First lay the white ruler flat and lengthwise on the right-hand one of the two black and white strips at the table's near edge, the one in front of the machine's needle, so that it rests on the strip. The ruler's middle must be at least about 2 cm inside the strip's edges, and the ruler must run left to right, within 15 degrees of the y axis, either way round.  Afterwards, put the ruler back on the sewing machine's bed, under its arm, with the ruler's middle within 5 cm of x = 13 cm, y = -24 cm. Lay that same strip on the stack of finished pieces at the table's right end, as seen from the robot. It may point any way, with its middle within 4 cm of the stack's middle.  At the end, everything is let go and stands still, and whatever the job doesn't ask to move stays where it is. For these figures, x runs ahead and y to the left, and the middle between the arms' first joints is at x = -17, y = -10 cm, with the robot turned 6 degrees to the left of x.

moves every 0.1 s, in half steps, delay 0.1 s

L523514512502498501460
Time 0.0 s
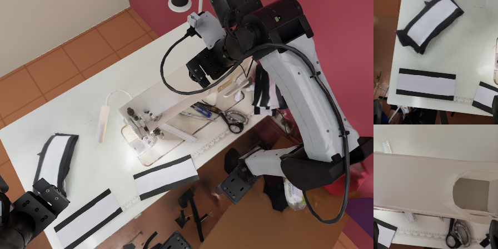C569 R514617336467588534572500570098 L426617251465587534570500572098

L547526527502494501460
L565532536505492504471
L545504526508488509491
L537498520510482513495
L538504526510480513500
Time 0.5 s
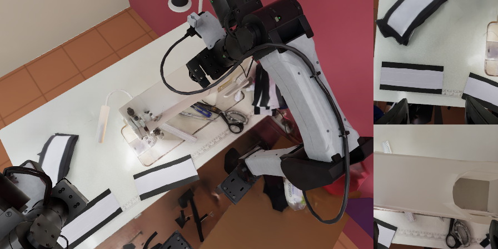C569 R514617336467588534572500570098 L436625256468589532572500570051

L555520533510480510500
L535508524511480508500
L530504523514476511500
L534508525514476511500
L552518534513480510500
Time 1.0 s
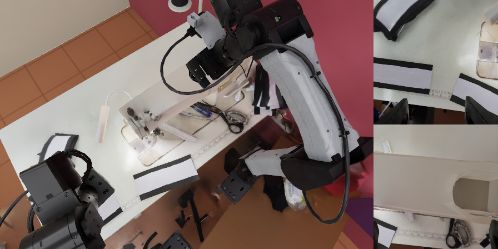C569 R514617336467588534572500570098 L446630262465588531569502573050

L533506522513480510500
L529506522516476509500
L535510526516476509500
L551522535513478510500
L532512527512478507500
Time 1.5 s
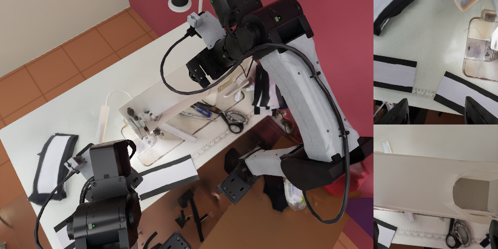C569 R514617336467588534572500570098 L459636269461586532566503575050

L528518529510476507500
L534522531510476507500
L551530538507478508500
L534524528508480506500
L531522526510478507500
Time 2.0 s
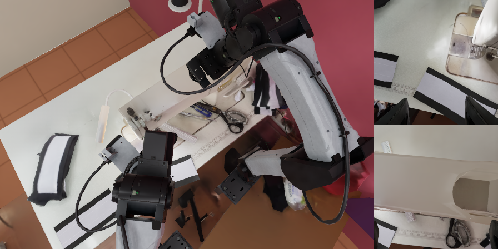C569 R514617336467588534572500570098 L469641275458585531563503578050

L537520528511480508500
L552530537508482509500
L536522529507484508500
L534516531510482507500
L539510534512482507500
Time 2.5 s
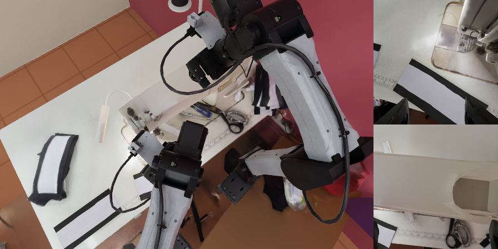C569 R514617336467588534572500570098 L480650281453584528557505582050

L556516542512484507500
L539508534511486506500
L535512536512484507500
L537514540512484507500
L549524549511486508500
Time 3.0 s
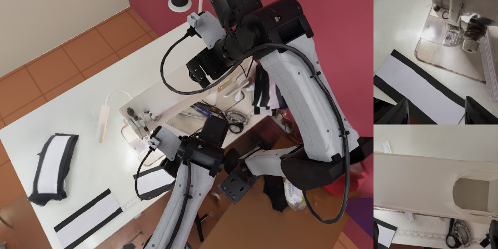C569 R514617336467588534572500570098 L490656287451583527552504585050

L535518536510490507500
L530520537510490507500
L528524543510490507500
L538536553510490507500
L529530542507494508500
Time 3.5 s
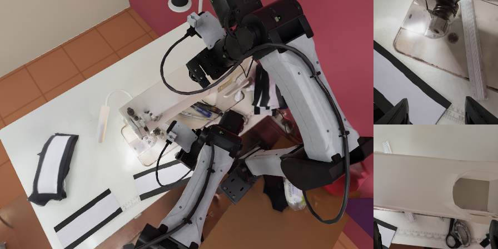C569 R514617336467588534572500570098 L499664294448582526548503588050

L523532540508494506500
L521534546508494506500
L523542552508494506500
L519536542507496508500
L514530535505498506500
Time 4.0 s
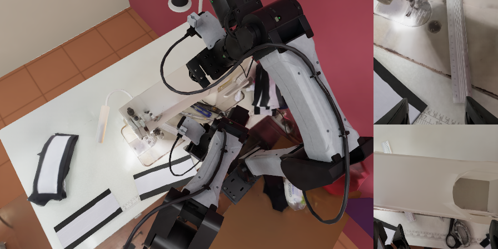C569 R514617336467588534572500570098 L505675302447581525546503589050

L510520533506498505500
L508520533508498506500
L504520528505498506500
L500518523504498508500
L500512523504498508500
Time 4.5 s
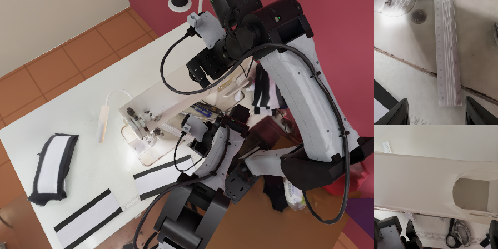C569 R514617336467588534572500570098 L507682307448581525546501589050

L499508522504498508500
L496506519502498507500
L495506516501498508500
L495508516501500508500
L495504514501500508500
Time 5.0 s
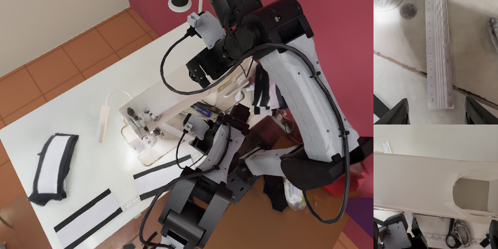C569 R514617336467588534572500570098 L509685309448581526546501589050

L493500510501500508500
L494496508501500508500
L492496507501500508500
L492496507501500508500
L491496506500500510500
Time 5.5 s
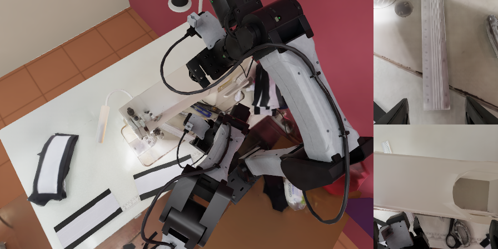C569 R514617336467588534572500570098 L509686310448581527546500589050

L492496504500500507500
L493496500498500506500
L494498495
L496498495
L496500492
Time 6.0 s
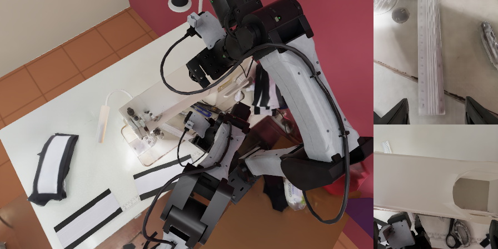C569 R514617336467588534572500570098 L509685312446579528546499589050

L496502492
L498500493
L498500496
hold
hold
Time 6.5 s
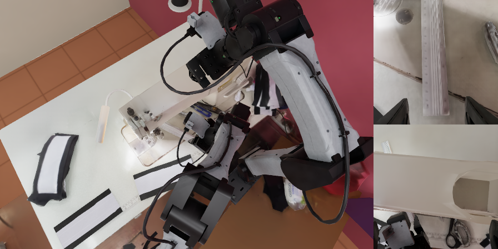C569 R514617336467588534572500570098 L508685311445579527546501589050

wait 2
L498514499
L494526498500498500500
L492536497
L490544497
L491542498501496498500
L492534504
L495526506505496496500
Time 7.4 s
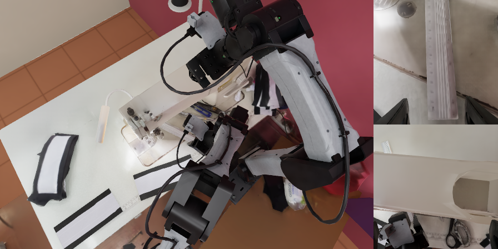C569 R514617336467588534572500570098 L507690310444579525546504589050

L494526505504496498500
L494526505
L493528502
L492526504504496498500
L492524504505496496500
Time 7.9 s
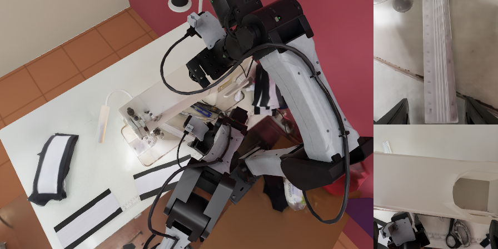C569 R514617336467588534572500570098 L508692310444579525546504589050

L492524504505496496500
L493522502
L493520502
L493518502
L493516502
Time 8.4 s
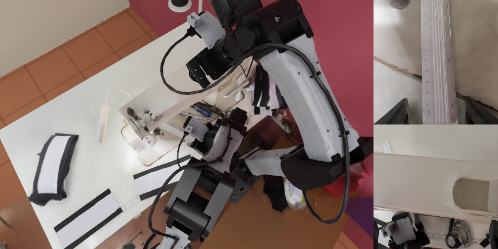C569 R514617336467588534572500570098 L508693310444579526546503589050

L493516502
L492516501
L493514500
L494514498
L495514496
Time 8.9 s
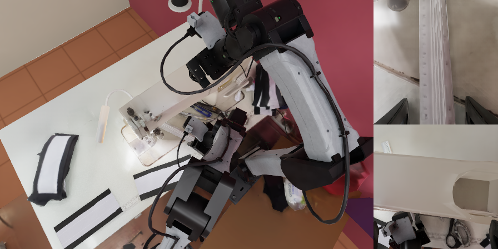C569 R514617336467588534572500570098 L507694311444578528545501589050

L498514493
L500514493495500496500
L500514493495500496500
L500514493495500496500
L500514493495500496462
L500514493494500495462
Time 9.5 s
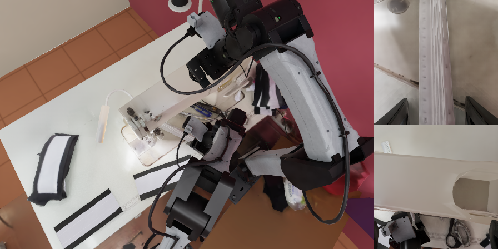C569 R514617336467588534572500570098 L506694311443577528545500589041

L503512492495500494481
L505512494495500494486
L505512494495500494486
L505512494495500494486
L503512492496500495490
L505512494496500495490
L505512494495500494490
L505512494495500494490
L505512494495500494490
L505512494496500495490
L503512492496500495490
L503512492495500494490
L503496492497500498490
L504480491499500502490
L504464488499500504490
L504450485501502506490
L493442470501518508490
L483432455503534510490
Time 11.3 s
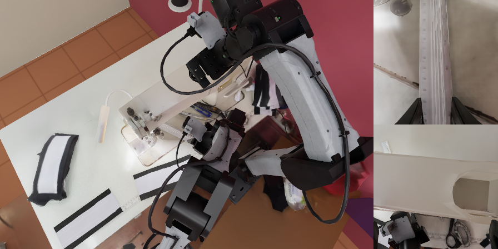C569 R514617336467588534572500570098 L506694311442577528545501589027

L473428445506546509490
L473426452512550507490
L481428476518556503490
L486428495523560500490
L488432503524562498490
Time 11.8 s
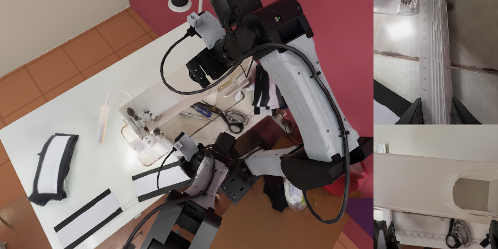C569 R514617336467588534572500570098 L497691293447576537566509574027

L486436505524564495490
L488440506524564495490
L490440507524566495490
L490442510524568495490
L491442508524568495490
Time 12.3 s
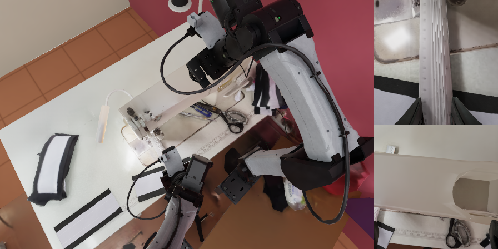C569 R514617336467588534572500570098 L487689283465578552587507548027

L493442510524570495490
L494442508525572496490
L495444504524574498490
L494446501524576498490
L497448498523580500490
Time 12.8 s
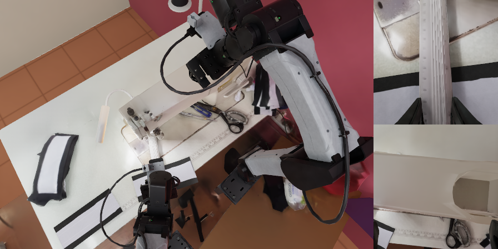C569 R514617336467588534572500570098 L478688276487579560598501520027

L498454489522582501490
L499458482519584502490
L501460476519586502490
L501456478522588501490
L496448485525588504490
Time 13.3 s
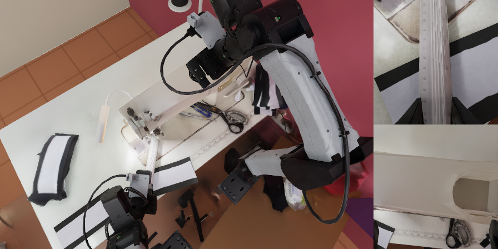C569 R514617336467588534572500570098 L470689267512579560599494488027

L491446486528588503490
L489448482528586503490
L492454481525578504490
L498456483525570504490
L499460484523562502490
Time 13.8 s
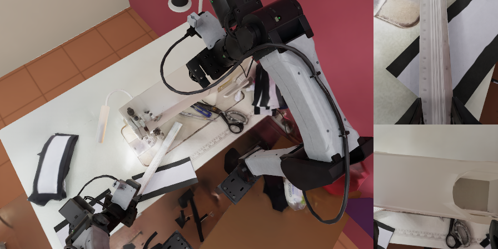C569 R514617336467588534572500570098 L462687261536577552586493450027

L496464485520554500490
L492468487516550499490
L491472486513546500490
L496484489509538502490
L502494491506530502490
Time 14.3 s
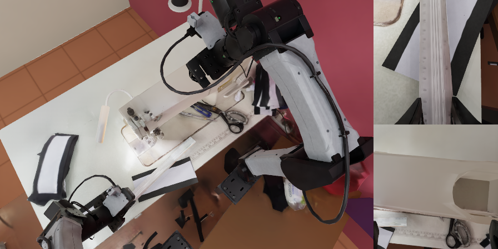C569 R514617336467588534572500570098 L458688257550575544569497428027

L508494496504522501490
L506492499502516501490
L504492505502510504490
L502492507502508504490
L501492508503508502490
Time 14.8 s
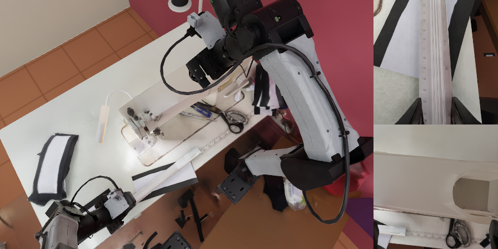C569 R514617336467588534572500570098 L458691255553575539562497422027

L504496508502506504490
L504500508500506503490
L506500509501506506490
L508496509500506503490
L507494508
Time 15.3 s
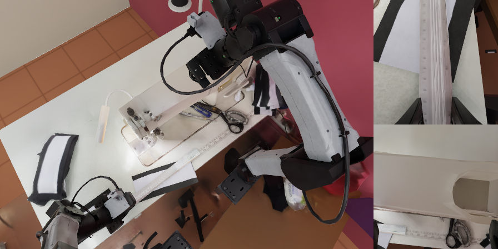C569 R514617336467588534572500570098 L457692255551577539562498421027

L505494506
L504494505
L504494505
L505494506
L504494505
L500494503
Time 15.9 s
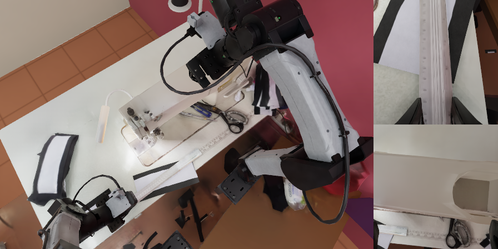C569 R514617336467588534572500570098 L458693256552577538560499420027

L497494500
L496494499
L496494499
L496494499
L496494499
L497494500
L497496500
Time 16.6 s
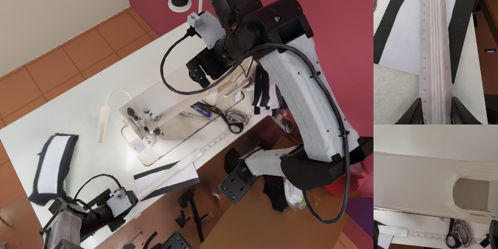C569 R514617336467588534572500570098 L459692256552577537560499420027

L497496500
hold
hold
hold
hold
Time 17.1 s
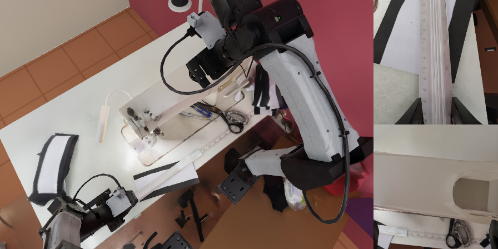C569 R514617336467588534572500570098 L458692256551577537560499420027

hold
L500498500501500498524
L500498500501500498524
L502498501501498498517
L505496504
L505496504
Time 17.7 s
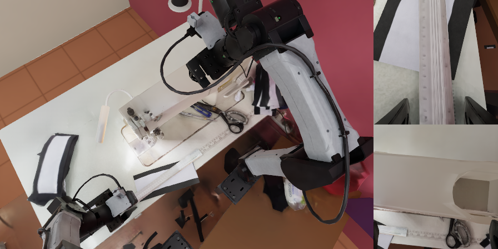C569 R514617336467588534572500570098 L457692256550579536559499419049

L505496504
L503486502494498508500
L503474502484498521500
L501472498476500532500
L500478490468498536500
L496490482461494536500
L493496480460492537500
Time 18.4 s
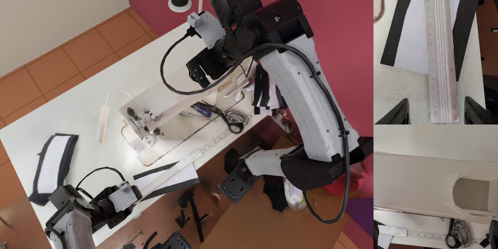C569 R514617336467588534572500570098 L458687258538587531557504418049

L489500482470492527500
L484502485480490517500
L483506490487492510500
L486504495492494507500
L488502499495496506500
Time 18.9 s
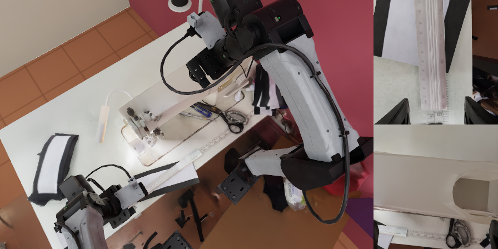C569 R514617336467588534572500570098 L458686255525595517559499419049

L490502500
L490502503
L492500504
L495500504
L498502503
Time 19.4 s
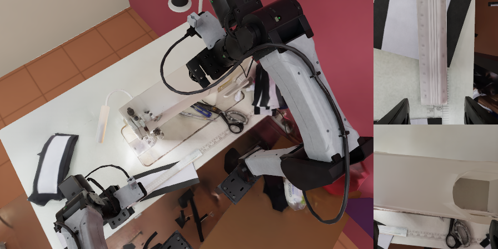C569 R514617336467588534572500570098 L457686255523596515560498420049

hold
hold
hold
hold
hold
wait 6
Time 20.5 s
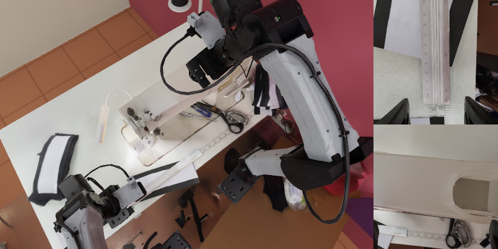C569 R514617336467588534572500570098 L456686255522596515560499420049

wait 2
L503514500
L502526501
L504536501
L507538498
L505530496
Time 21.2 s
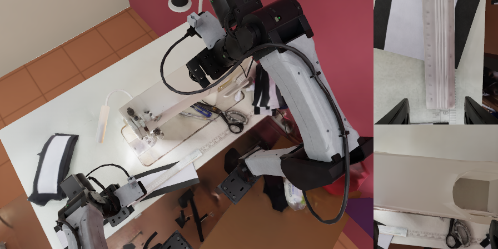C569 R514617336467588534572500570098 L456689256522596515560499420049

L503522500
L502518497
L505518496
L508520493
L508520493
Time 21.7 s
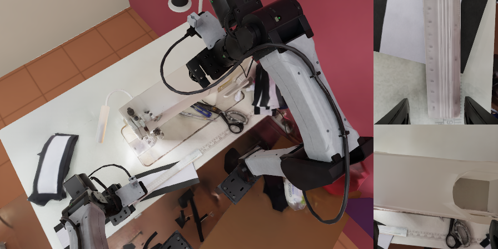C569 R514617336467588534572500570098 L456692257521596516560500420049

L507518490
L506518492
L506518492
L506516492
L509512492
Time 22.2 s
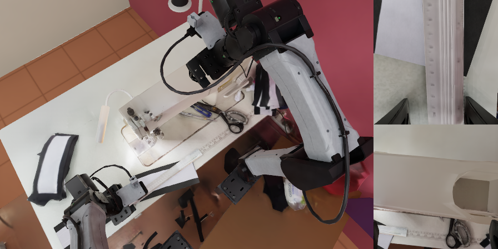C569 R514617336467588534572500570098 L456694257521596516560500420049

L509512492
L509512492
L509512492
L507512490
L507512490
L509512492
L509512492498500496462
L507512490498500496462
L506512492498500496480
L507512490498500496486
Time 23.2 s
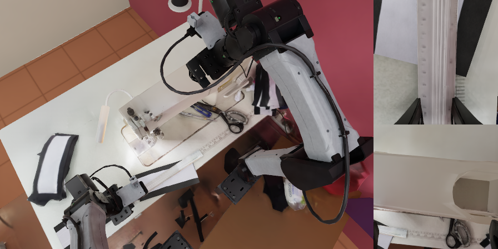C569 R514617336467588534572500570098 L456694257521596516560500420027

L507512490498500496486
L509512492498500496486
L509512492
L509512492
L507512490
L507512490
L509512492
L509512492
L509512492
L507512490
L510496490
L510482490499500494490
L513466490500500493490
L516452489502498491490
L530442503504486491490
L540434523509472492490
L553440539509458492490
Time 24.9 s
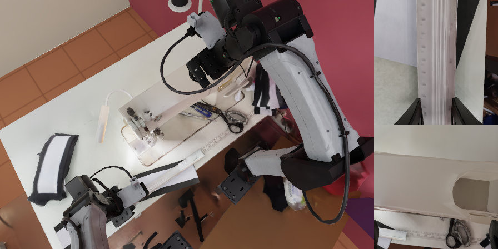C569 R514617336467588534572500570098 L457692255523596515560498420027

L565450546508448489490
L569462544505440486490
L567470545506436489490
L560474550508432493490
L552476554508430496490
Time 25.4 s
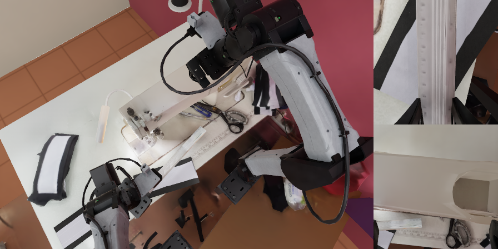C569 R514617336467588534572500570098 L470686263521595522577498436027

L543478557508428499490
L539480559510426500490
L539480562512426504490
L538480563512426504490
L537480565512424504490
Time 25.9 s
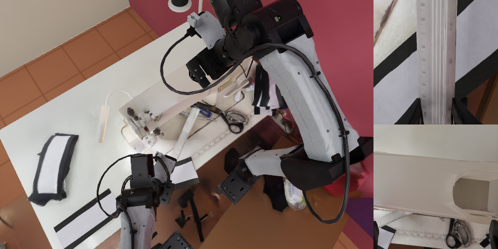C569 R514617336467588534572500570098 L485685270512596526594497467027

L535480571512424504490
L535472581516424505490
L539464589521426506490
L539464589522426504490
L541466586520426503490
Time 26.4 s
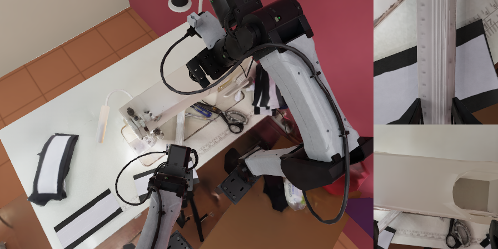C569 R514617336467588534572500570098 L496687277499597524600500502027

L541468578519426504490
L542470574516428505490
L541472566514430505490
L537476558511430506490
L530480547508436506490
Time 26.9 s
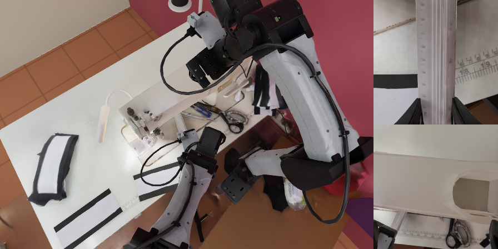C569 R514617336467588534572500570098 L509686290489596527593500538027

L524480541507442508490
L518484533506448509490
L516484529506452509490
L514490528504456508490
L512494527502458507490
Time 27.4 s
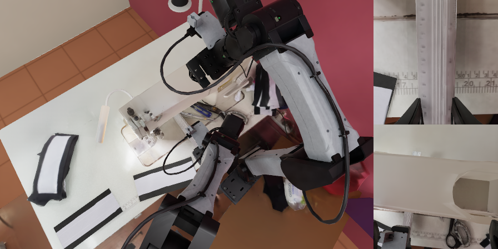C569 R514617336467588534572500570098 L518687298482596523578499563027

L503504520501468508490
L493510510501478508490
L486506502501486508490
L486502505501492506490
L486504505501494506490
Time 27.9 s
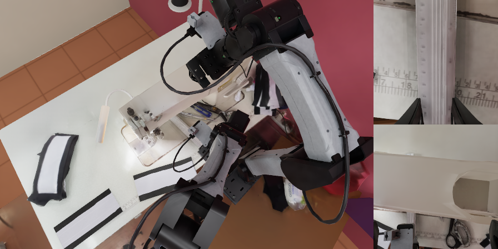C569 R514617336467588534572500570098 L521690300480596519568500574027

L486510505499496504490
L488508506
L490510507499496502490
L492512507500496500490
L491512508498496499490
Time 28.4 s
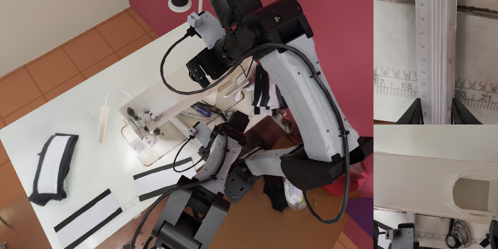C569 R514617336467588534572500570098 L521693299480596517568501574027

L488508509
L487504508
L488502506
L486502505
L486502505
L488502503
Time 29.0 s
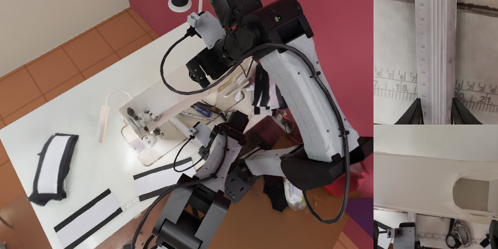C569 R514617336467588534572500570098 L521693300481597517567501574027

L490502503
L496500502
hold
hold
L500498500500500500524
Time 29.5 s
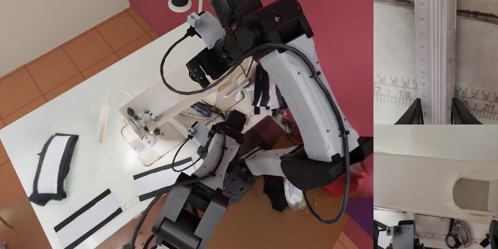C569 R514617336467588534572500570098 L520694300480597516566501575027

L500498500500500500524
L500498500502500501517
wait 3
L502478501
L502458501
L502440501
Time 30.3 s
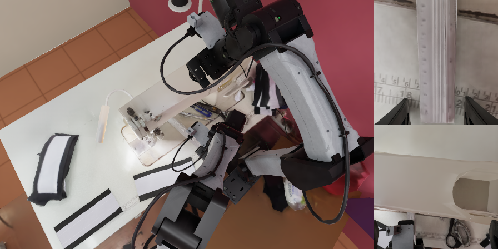C569 R514617336467588534572500570098 L520694300480597516566502575049

L502422501
L498432499
L496446495
L496454495
L500456497
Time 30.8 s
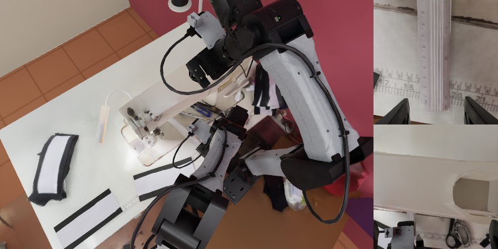C569 R514617336467588534572500570098 L520690301479597514566504575049

L500456500507500498500
L502456501507500498500
L502460504507500498500
L502472504507500498500
L502488501
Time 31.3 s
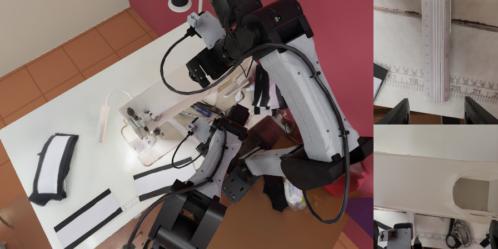C569 R514617336467588534572500570098 L520685301480597516566502575049

hold
L498506496
L498506499
L497506498
L498506499
L498506499
L498506499
L497506498
L497506498
L498506499
hold
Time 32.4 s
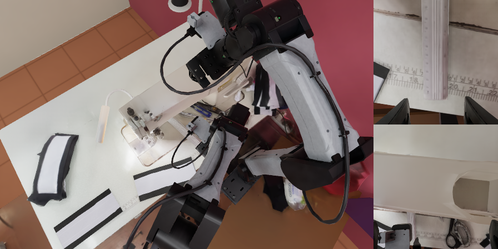C569 R514617336467588534572500570098 L520684300480597517566501575049

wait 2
L478486489500506503500
L457470478504510505500
L438452469508516506500
L431434476514518505500
L430432483516520505500
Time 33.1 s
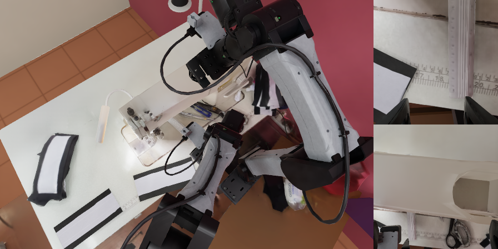C569 R514617336467588534572500570098 L513681294477596516568504573049

L433440483514520508500
L432450477510520507540
L431454476510518507540
L428454473510518507520
L429454472508516506500
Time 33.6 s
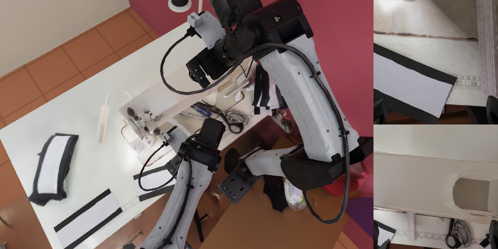C569 R514617336467588534572500570098 L499670287476594524573501568088

L429456472508514506500
L428460469505514506500
R488512476498504499460 L429466462502512507500
R474524451497506498460 L428470459501512506500
R467534430497510498462 L429472455498510503500
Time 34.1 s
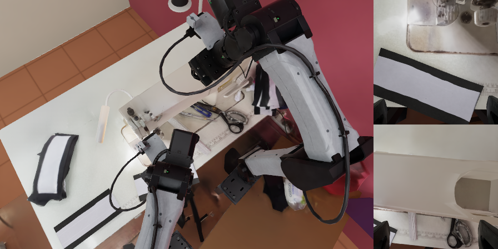C569 R512619334467589532571501570069 L484662281474591531575499566089

R483520452501514498481 L454482468496512502500
R489514462504522501490 L460482467494512501500
R484518461506524499500 L458484463496514499500
R476530445502522497500 L443478455497512498500
R485520464503522500500 L462482467500512497500
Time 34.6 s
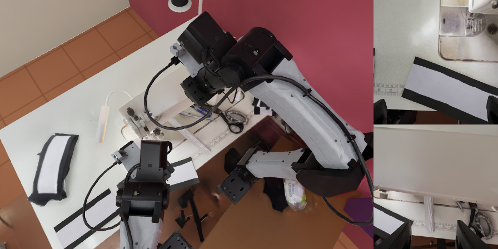C569 R505625320470591529572502570040 L471657273471590531575501567089

R488518469504526501500 L466482469500514497500
R485520464504526501500 L461484468497516498500
R476528445503524500500 L446480462498512496500
R486520465504522501500 L466482472500514497500
R487522470504526501500 L470478477502518497500
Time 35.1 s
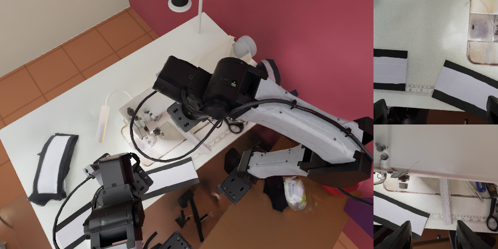C569 R499631307473592528575502566040 L458653265469590530573503568089

R481526466504526498500 L462474477502518497500
R473536450502524497500 L447466471504516498500
R481532466504522495500 L466468485507518498500
R483536470504524495500 L466458492510522500500
R476534465505524496500 L460452490512520501500
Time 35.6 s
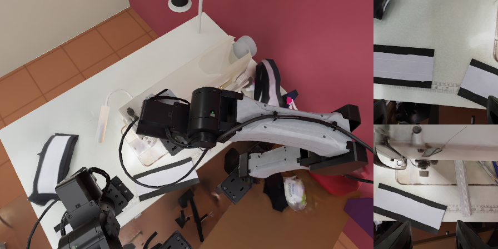C569 R494635296476593528579502561040 L448652256470592527573504568089

R469542452504522495500 L443446483513518502500
R477534468504520495500 L462456497513520502500
R478538473504522495500 L462460497512522501500
R474542471502522497500 L456462495510522500500
R467552460504520495500 L436456485512516501500
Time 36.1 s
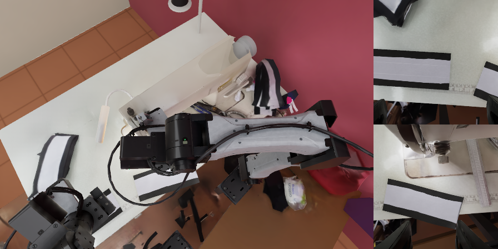C569 R488641286480594527584502554040 L438647249469591529573503568089

R474542471504516495500 L454462498512518501500
R471546478504516495500 L457464501512520501500
R468552479502516497500 L452460497512522501500
R460564470501516496500 L434454485512518504500
R471552478502512494500 L451462496512518504500
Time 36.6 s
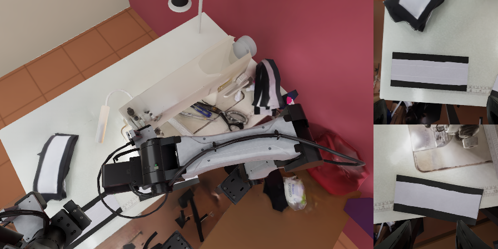C569 R481650278484595526588502548040 L427642242470590530573502568089

R470556483499512494500 L452464497512518504500
R468560483498514496500 L448462493513518502500
R460572477495514494500 L430456483514516505500
R472560481498510493500 L446466495514516505500
R469560484495508494500 L474476511512516504500
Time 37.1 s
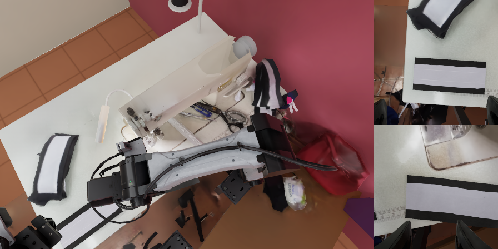C569 R472661274487596525591501542040 L415637235469590531573502568089

R464560485495508496500 L493482522512516501500
R458570486494510495500 L496480522512514501500
R466560489495508494500 L492480521512512504500
R467546490495508496500 L492482521512510504500
R468534493496508499500 L492486517510508503500
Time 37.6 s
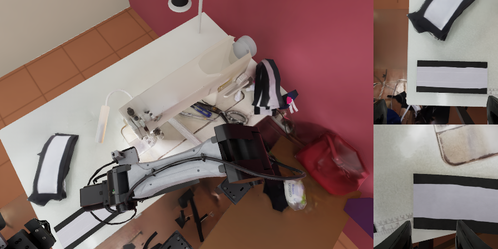C569 R466674271491597523592499539040 L414636235470589534576501565089

R469530494496508499500 L493490512507506500500
R477532498497506498500 L495494506
R482528501497506498500
R485524504498506496500
R486520505500506497500
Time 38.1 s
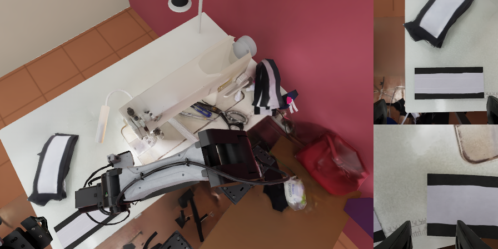C569 R461679269491598520593501537040 L413634237471587539579499562089

R488520503500506497500
R490520503498506496500
R490520503499506494500
R494516505499506494500
R497512508501504496500
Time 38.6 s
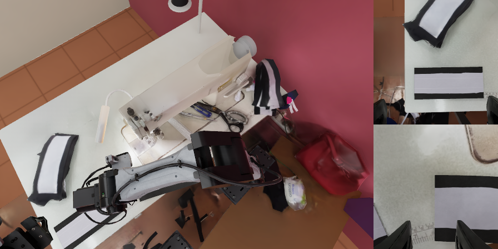C569 R459682268491598519593502536040 L413634237471588539579499562089

R501508508501504496500
R501508508501504496500
R502508507502504494500
R504508508502504494500
R504506508502504494500
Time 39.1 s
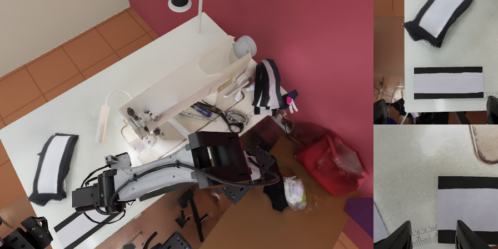C569 R458683268491598518593502535040 L413634237471588539579498562089

R508504506502502494500
R509502504
R510500503
R509500502
R506500502
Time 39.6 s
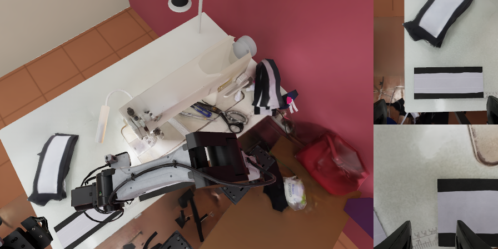C569 R458683269492598519594501534040 L413634237471588539579498562089

hold
hold
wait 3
R500514500
R501526498500502500500
R501538498
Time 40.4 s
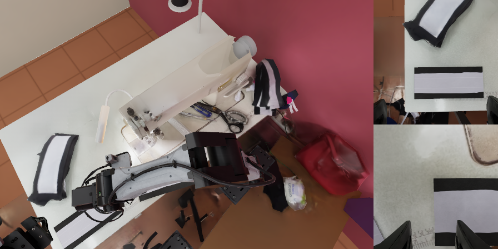C569 R459684269494598519594499534040 L413634237471588539578499562089

R502546497
R502540497500502503500
R502536497
R498532496
R498530496
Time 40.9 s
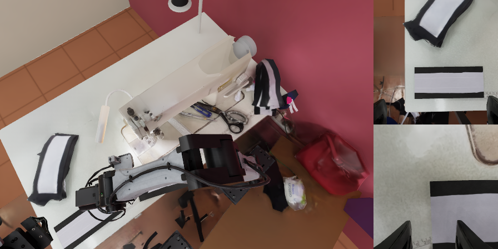C569 R459689269495598519595498533040 L413634237471588538578499562089

R500530497
R501530496
R502530497
R502532497
R502526497
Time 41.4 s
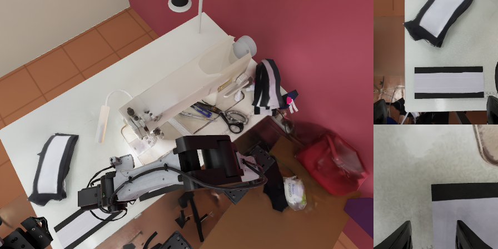C569 R459692269495598519595499532040 L413634237471588538578499562089

R502522497
R502516497
R502514497
R502514497
R504514498
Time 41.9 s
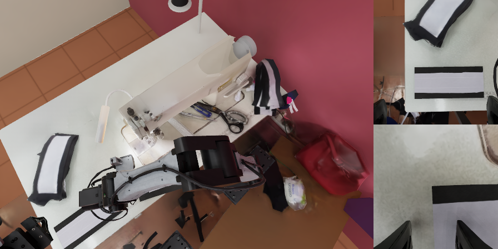C569 R459693269494598519595499532040 L413634237471588538578499562089

R503512500
R500508500
R502506501
R502506501500502500460
R502506501500502500460
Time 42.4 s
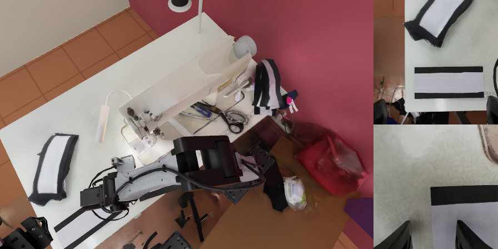C569 R459694269494598519595499532040 L413634237471588538578499562089

R501506498499502502484
R505506496500500500493
R504506498500500500493
R504506498500500500493
R506506499
R504506501
R504506501
R504504501
R506504499
R506506499
R504504501
R506504499
R510478493500498500493
R518450486500494500493
R526416485500488500493
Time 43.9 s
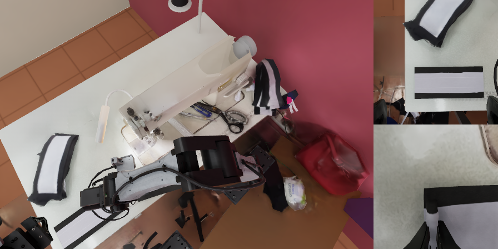C569 R459694269493598519595500532008 L413634237471588538578499562089

R535382486502484501493
R543346499502476507493
R546326512504470511493
R535364514504474508493
R538368519508472506493
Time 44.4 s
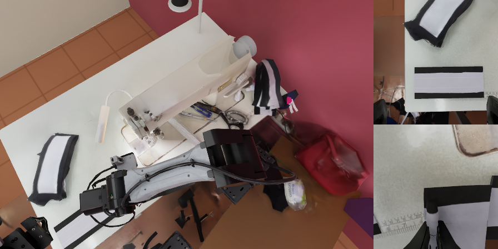C569 R465676267489598519592503540008 L413634237471588538578499562089

R543368522511468506493
R551344528511464508493
R538366523509470512493
R541360526509470512493
R553366529510466507493
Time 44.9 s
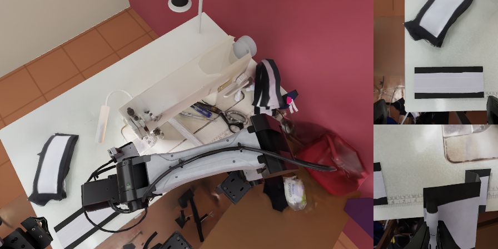C569 R471656270482596519584506553008 L413634237471588538578499562089

R564350535511462508493
R585352556514458508493
R573390549512468507493
R587410560514466501493
R585438561517464498493
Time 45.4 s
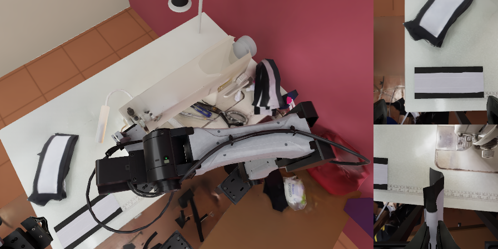C569 R480636276474595519573506568008 L413634237471588538578499562089

R587448567517464498493
R591458565517464498493
R573472547515470496493
R569482544515470494493
R570486547515468494493
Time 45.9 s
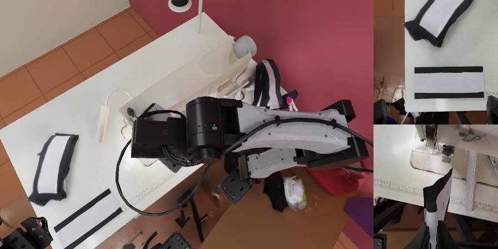C569 R494630287474594522562499578008 L413634237471588538578499562089

R581486558515468496493
R564480541513472500493
R564480535513470500493
R565486536512468497493
R576490549512468497493
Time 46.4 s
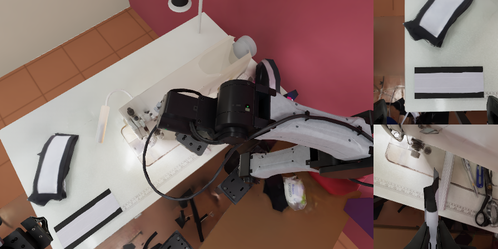C569 R505630298476593527553489584008 L413634237471588538578499562089

R559484531510470500493
R555484523510466500493
R555486526510464500493
R568490539511468498493
R548486523512468501493
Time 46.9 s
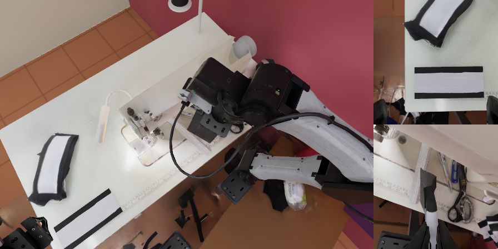C569 R519630309479593531547482586008 L413634237471588538578499562089

R540484520512464501493
R541486526512462501493
R556486539514468501493
R533484522515466504493
R525480524518462503493
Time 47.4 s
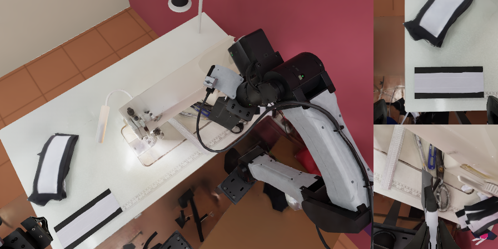C569 R534630318484593532543477588008 L413634237471588538578499562089

R529480532520464503493
R547478547524470501493
R526478539522470501493
R522478541523468500493
R526478549523470500493
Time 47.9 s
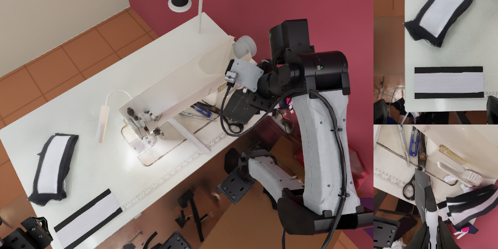C569 R545630324485592536537472589008 L413634237471588538578499562089

R545476563527476498493
R529472552526476499493
R527466555530474497493
R533462560531476496493
R550458567535480494493
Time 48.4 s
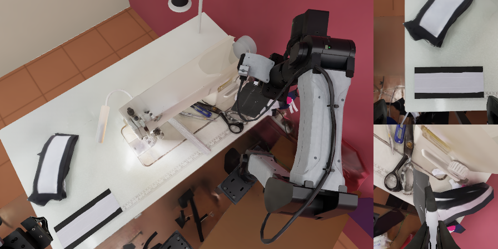C569 R555633332486593535529470591008 L413634237471588538578499562089

R533458557532480497493
R532458561534480495493
R535456566534480495493
R550454577533482492493
R535456564530482493493
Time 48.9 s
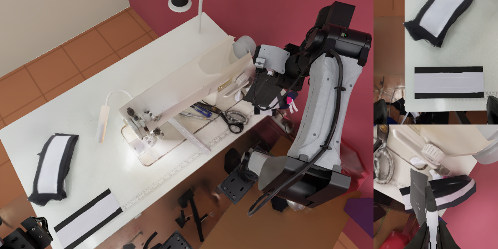C569 R566633341488591540525463590008 L413634237471588538578499562089

R529456569530482493493
R527454578532482494493
R536454592532484494493
R528456576528486496493
R520456577527486498493
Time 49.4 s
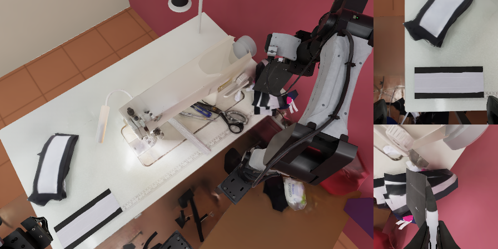C569 R574633352489589544520458589008 L413634237471588538578499562089

R515452584527486498493
R519452599527486498493
R510456580524488498493
R507458580523488500493
R505454584523486500493
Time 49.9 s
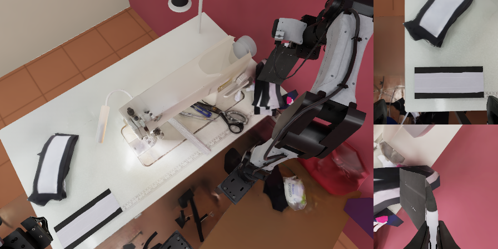C569 R580633367489588547518455588008 L413634237471588538578499562089

R505452596522486501493
R500460580519486502493
R495462566517486500493
R494460555517486500493
R492458554517488500493
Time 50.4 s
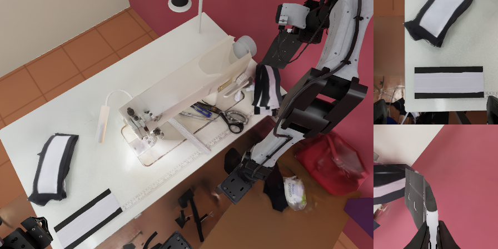C569 R585633380489586549515453587008 L413634237471588538578499562089

R489464544515488504493
R486468535512488504493
R486468529512488504493
R484466525512488504493
R482468524511488506493
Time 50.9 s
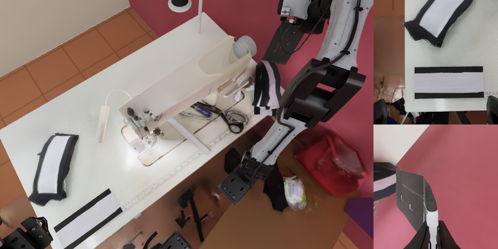C569 R587632388489585551514450586008 L413634237471588538578499562089

R480468523509488504493
R480470523509488504493
R481470516509488504493
R481472508509490504493
R479470504509490504493
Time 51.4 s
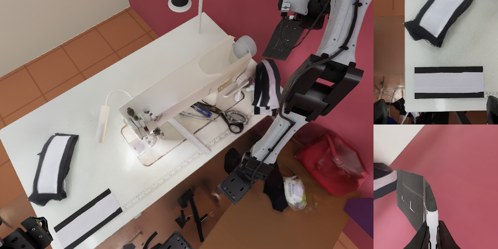C569 R587631391489585551513450586008 L413634237471588538578499562089

R479470504509490504493
R479470504509490504493
R481470506509490504493
R484474505509490504493
R488484503506492502493
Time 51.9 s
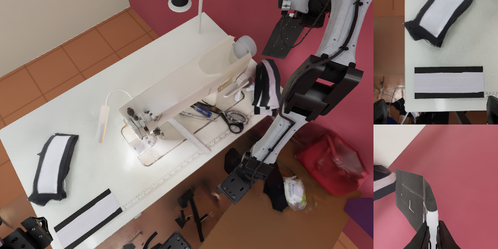C569 R586629392487584553512448585008 L413634237471588538578499562089

R492494501
R496496499
hold
hold
hold
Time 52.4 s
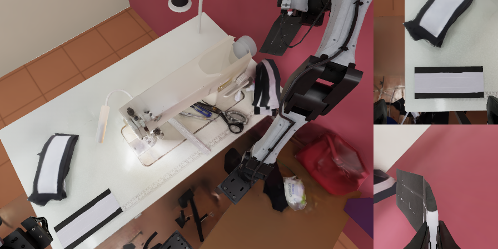C569 R584628392484583554510447584008 L413634237471588538578499562089

hold
hold
hold
hold
hold
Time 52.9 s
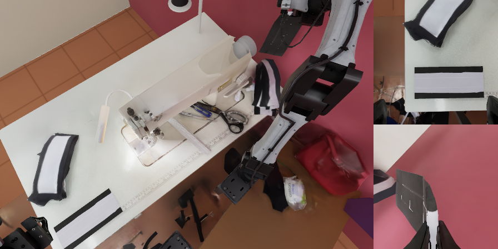C569 R584628392484583554510447584008 L413634237471588538578499562089

hold
hold
hold
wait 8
R500516487
R499532474497498500493
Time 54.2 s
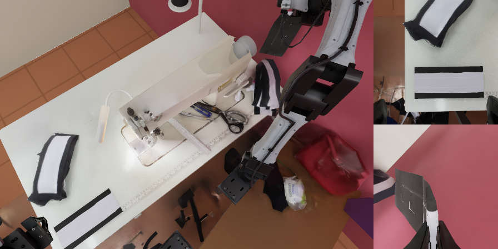C569 R584628392484583554510447584008 L413634237471588538578499562089

R499548462
R498546463
R502548457505498496493
R506546455506502495493
R508528473509502494493
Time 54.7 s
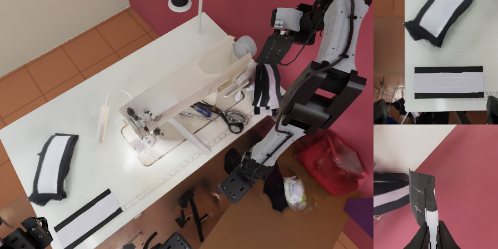C569 R582640382482586548510453588008 L413634237471588538578499562089

R509532472509502494493
R510542467508504493493
R508538469504504495493
R510540467506504495493
R511544466510504493493
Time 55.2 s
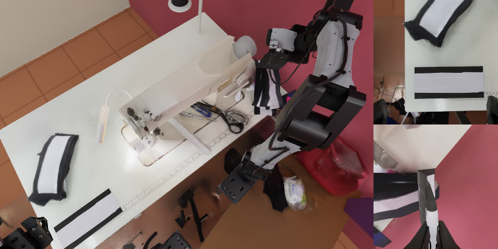C569 R581648373483586548512453588008 L413634237471588538578499562089

R509560452513506492493
R509560454517506490493
R510556463523506490493
R511552468526506489493
R512548474528506489493
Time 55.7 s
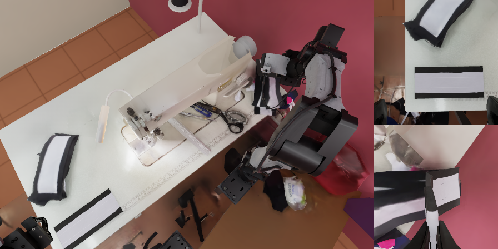C569 R580661361487584552515450585008 L413634237471588538578499562089

R510542480528506489493
R509536484530504490493
R507534488530502490493
R506530492527502490493
R504528495526500492493
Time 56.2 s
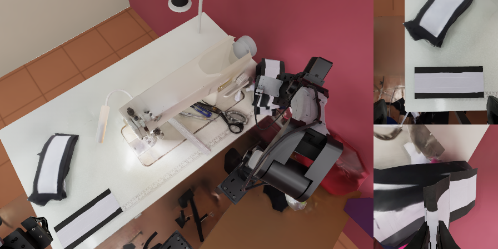C569 R580671353494579561516441579008 L413634237471588538578499562089

R504522501522500494493
R506520502519500494493
R504518501518500493493
R504518498516500495493
R502516491515502496493
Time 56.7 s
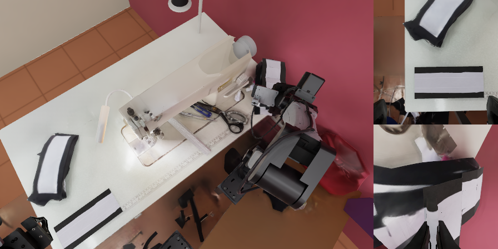C569 R580678350498575567516435574008 L413634237471588538578499562089

R501512488514502495493
R501512486512500497493
R500512483510500497493
R500516480508498499493
R496516479508496499493
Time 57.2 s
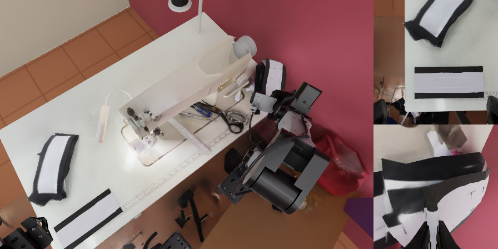C569 R581682346501572569517431571008 L413634237471588538578499562089

R495514484507496498493
R492512487507496498493
R493512490506496499493
R494512488506496499493
R495514486506496499493
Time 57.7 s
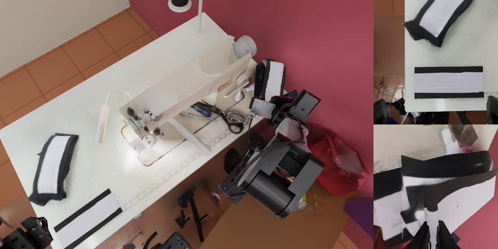C569 R580684343502571570516431570008 L413634237471588538578499562089

R494514488506496499493
R495510494506496499493
R494506498504496501493
R496502499507496500493
R496504499506496502493
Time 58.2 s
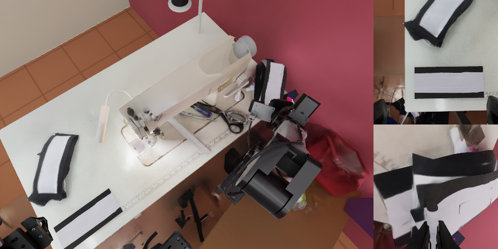C569 R580685341502571570516431570008 L413634237471588538578499562089

R496504499504496501493
R493504500
R493504500
R496504499
hold
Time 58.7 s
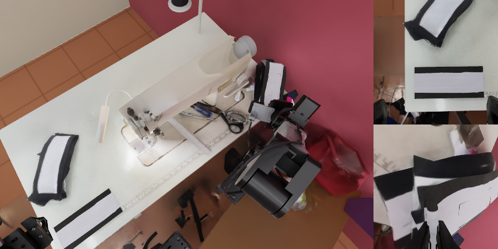C569 R580686341500570571515429569008 L413634237471588538578499562089

hold
hold
hold
hold
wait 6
R501502498500502500523
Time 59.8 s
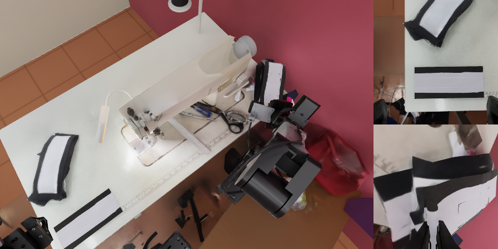C569 R580686341500569572514429569008 L413634237471588538578499562089

R501502498500502500523
R500502500500502500516
hold
hold
hold
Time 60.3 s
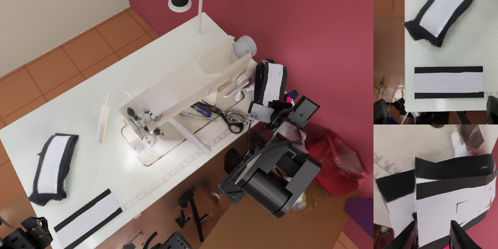C569 R579686341500569572515429569029 L413634237471588538578499562089

R500478497
R499456492497502500500
R500432487488506503531
R502412487478508503531
R499416482464514508516
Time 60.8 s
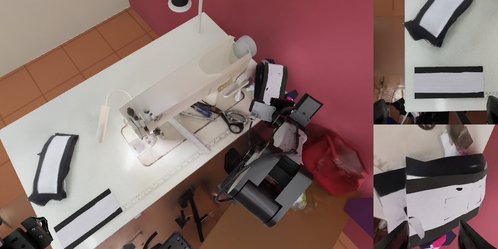C569 R580679341502569572514428568052 L413634237471588538578499562089

R490432470452518514500
R485446456444520515500
R487450450440524517500
R489452447437524518500
R488450446438524516500
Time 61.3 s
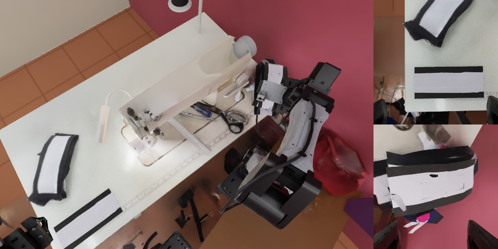C569 R581662342503583556522445580060 L413634237471588538578499562089

R488470449453518513500
R489488452466514509500
R489504454475510506500
R491500468482506504500
R496494479489504502500
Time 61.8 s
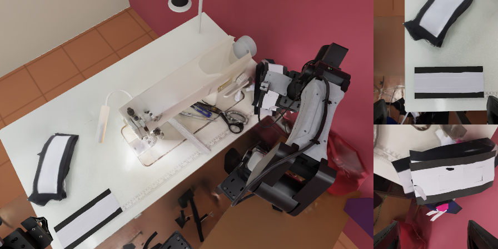C569 R580657338501592540531462587060 L413634237471588538578499562089

R498492486490502500500
R498492489493502500500
R498496493
R498500493
hold
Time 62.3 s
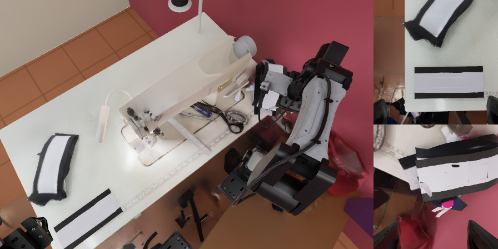C569 R579656336502594535533466588060 L413634237471588538578499562089

hold
hold
R500498503
R500498503
hold
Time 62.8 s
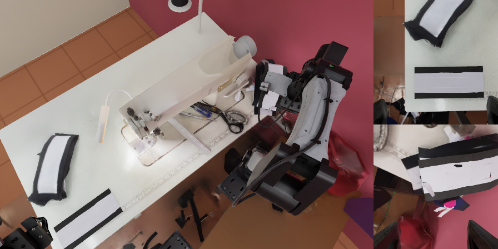C569 R579657335502594534533467588060 L413634237471588538578499562089

hold
R500498503
hold
hold
hold
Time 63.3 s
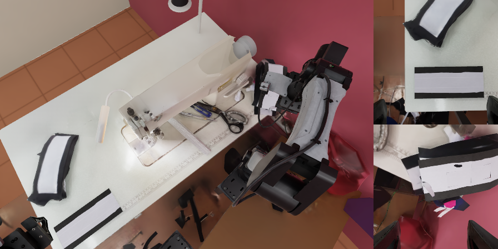C569 R579657335502594534533467588060 L413634237471588538578499562089

hold
hold
hold
hold
hold
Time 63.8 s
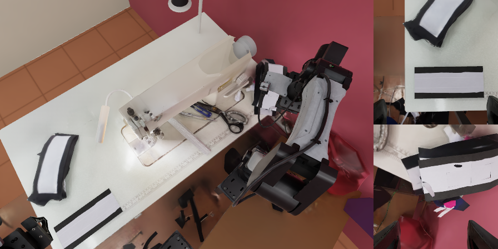C569 R579657335502594534533467588060 L413634237471588538578499562089

done
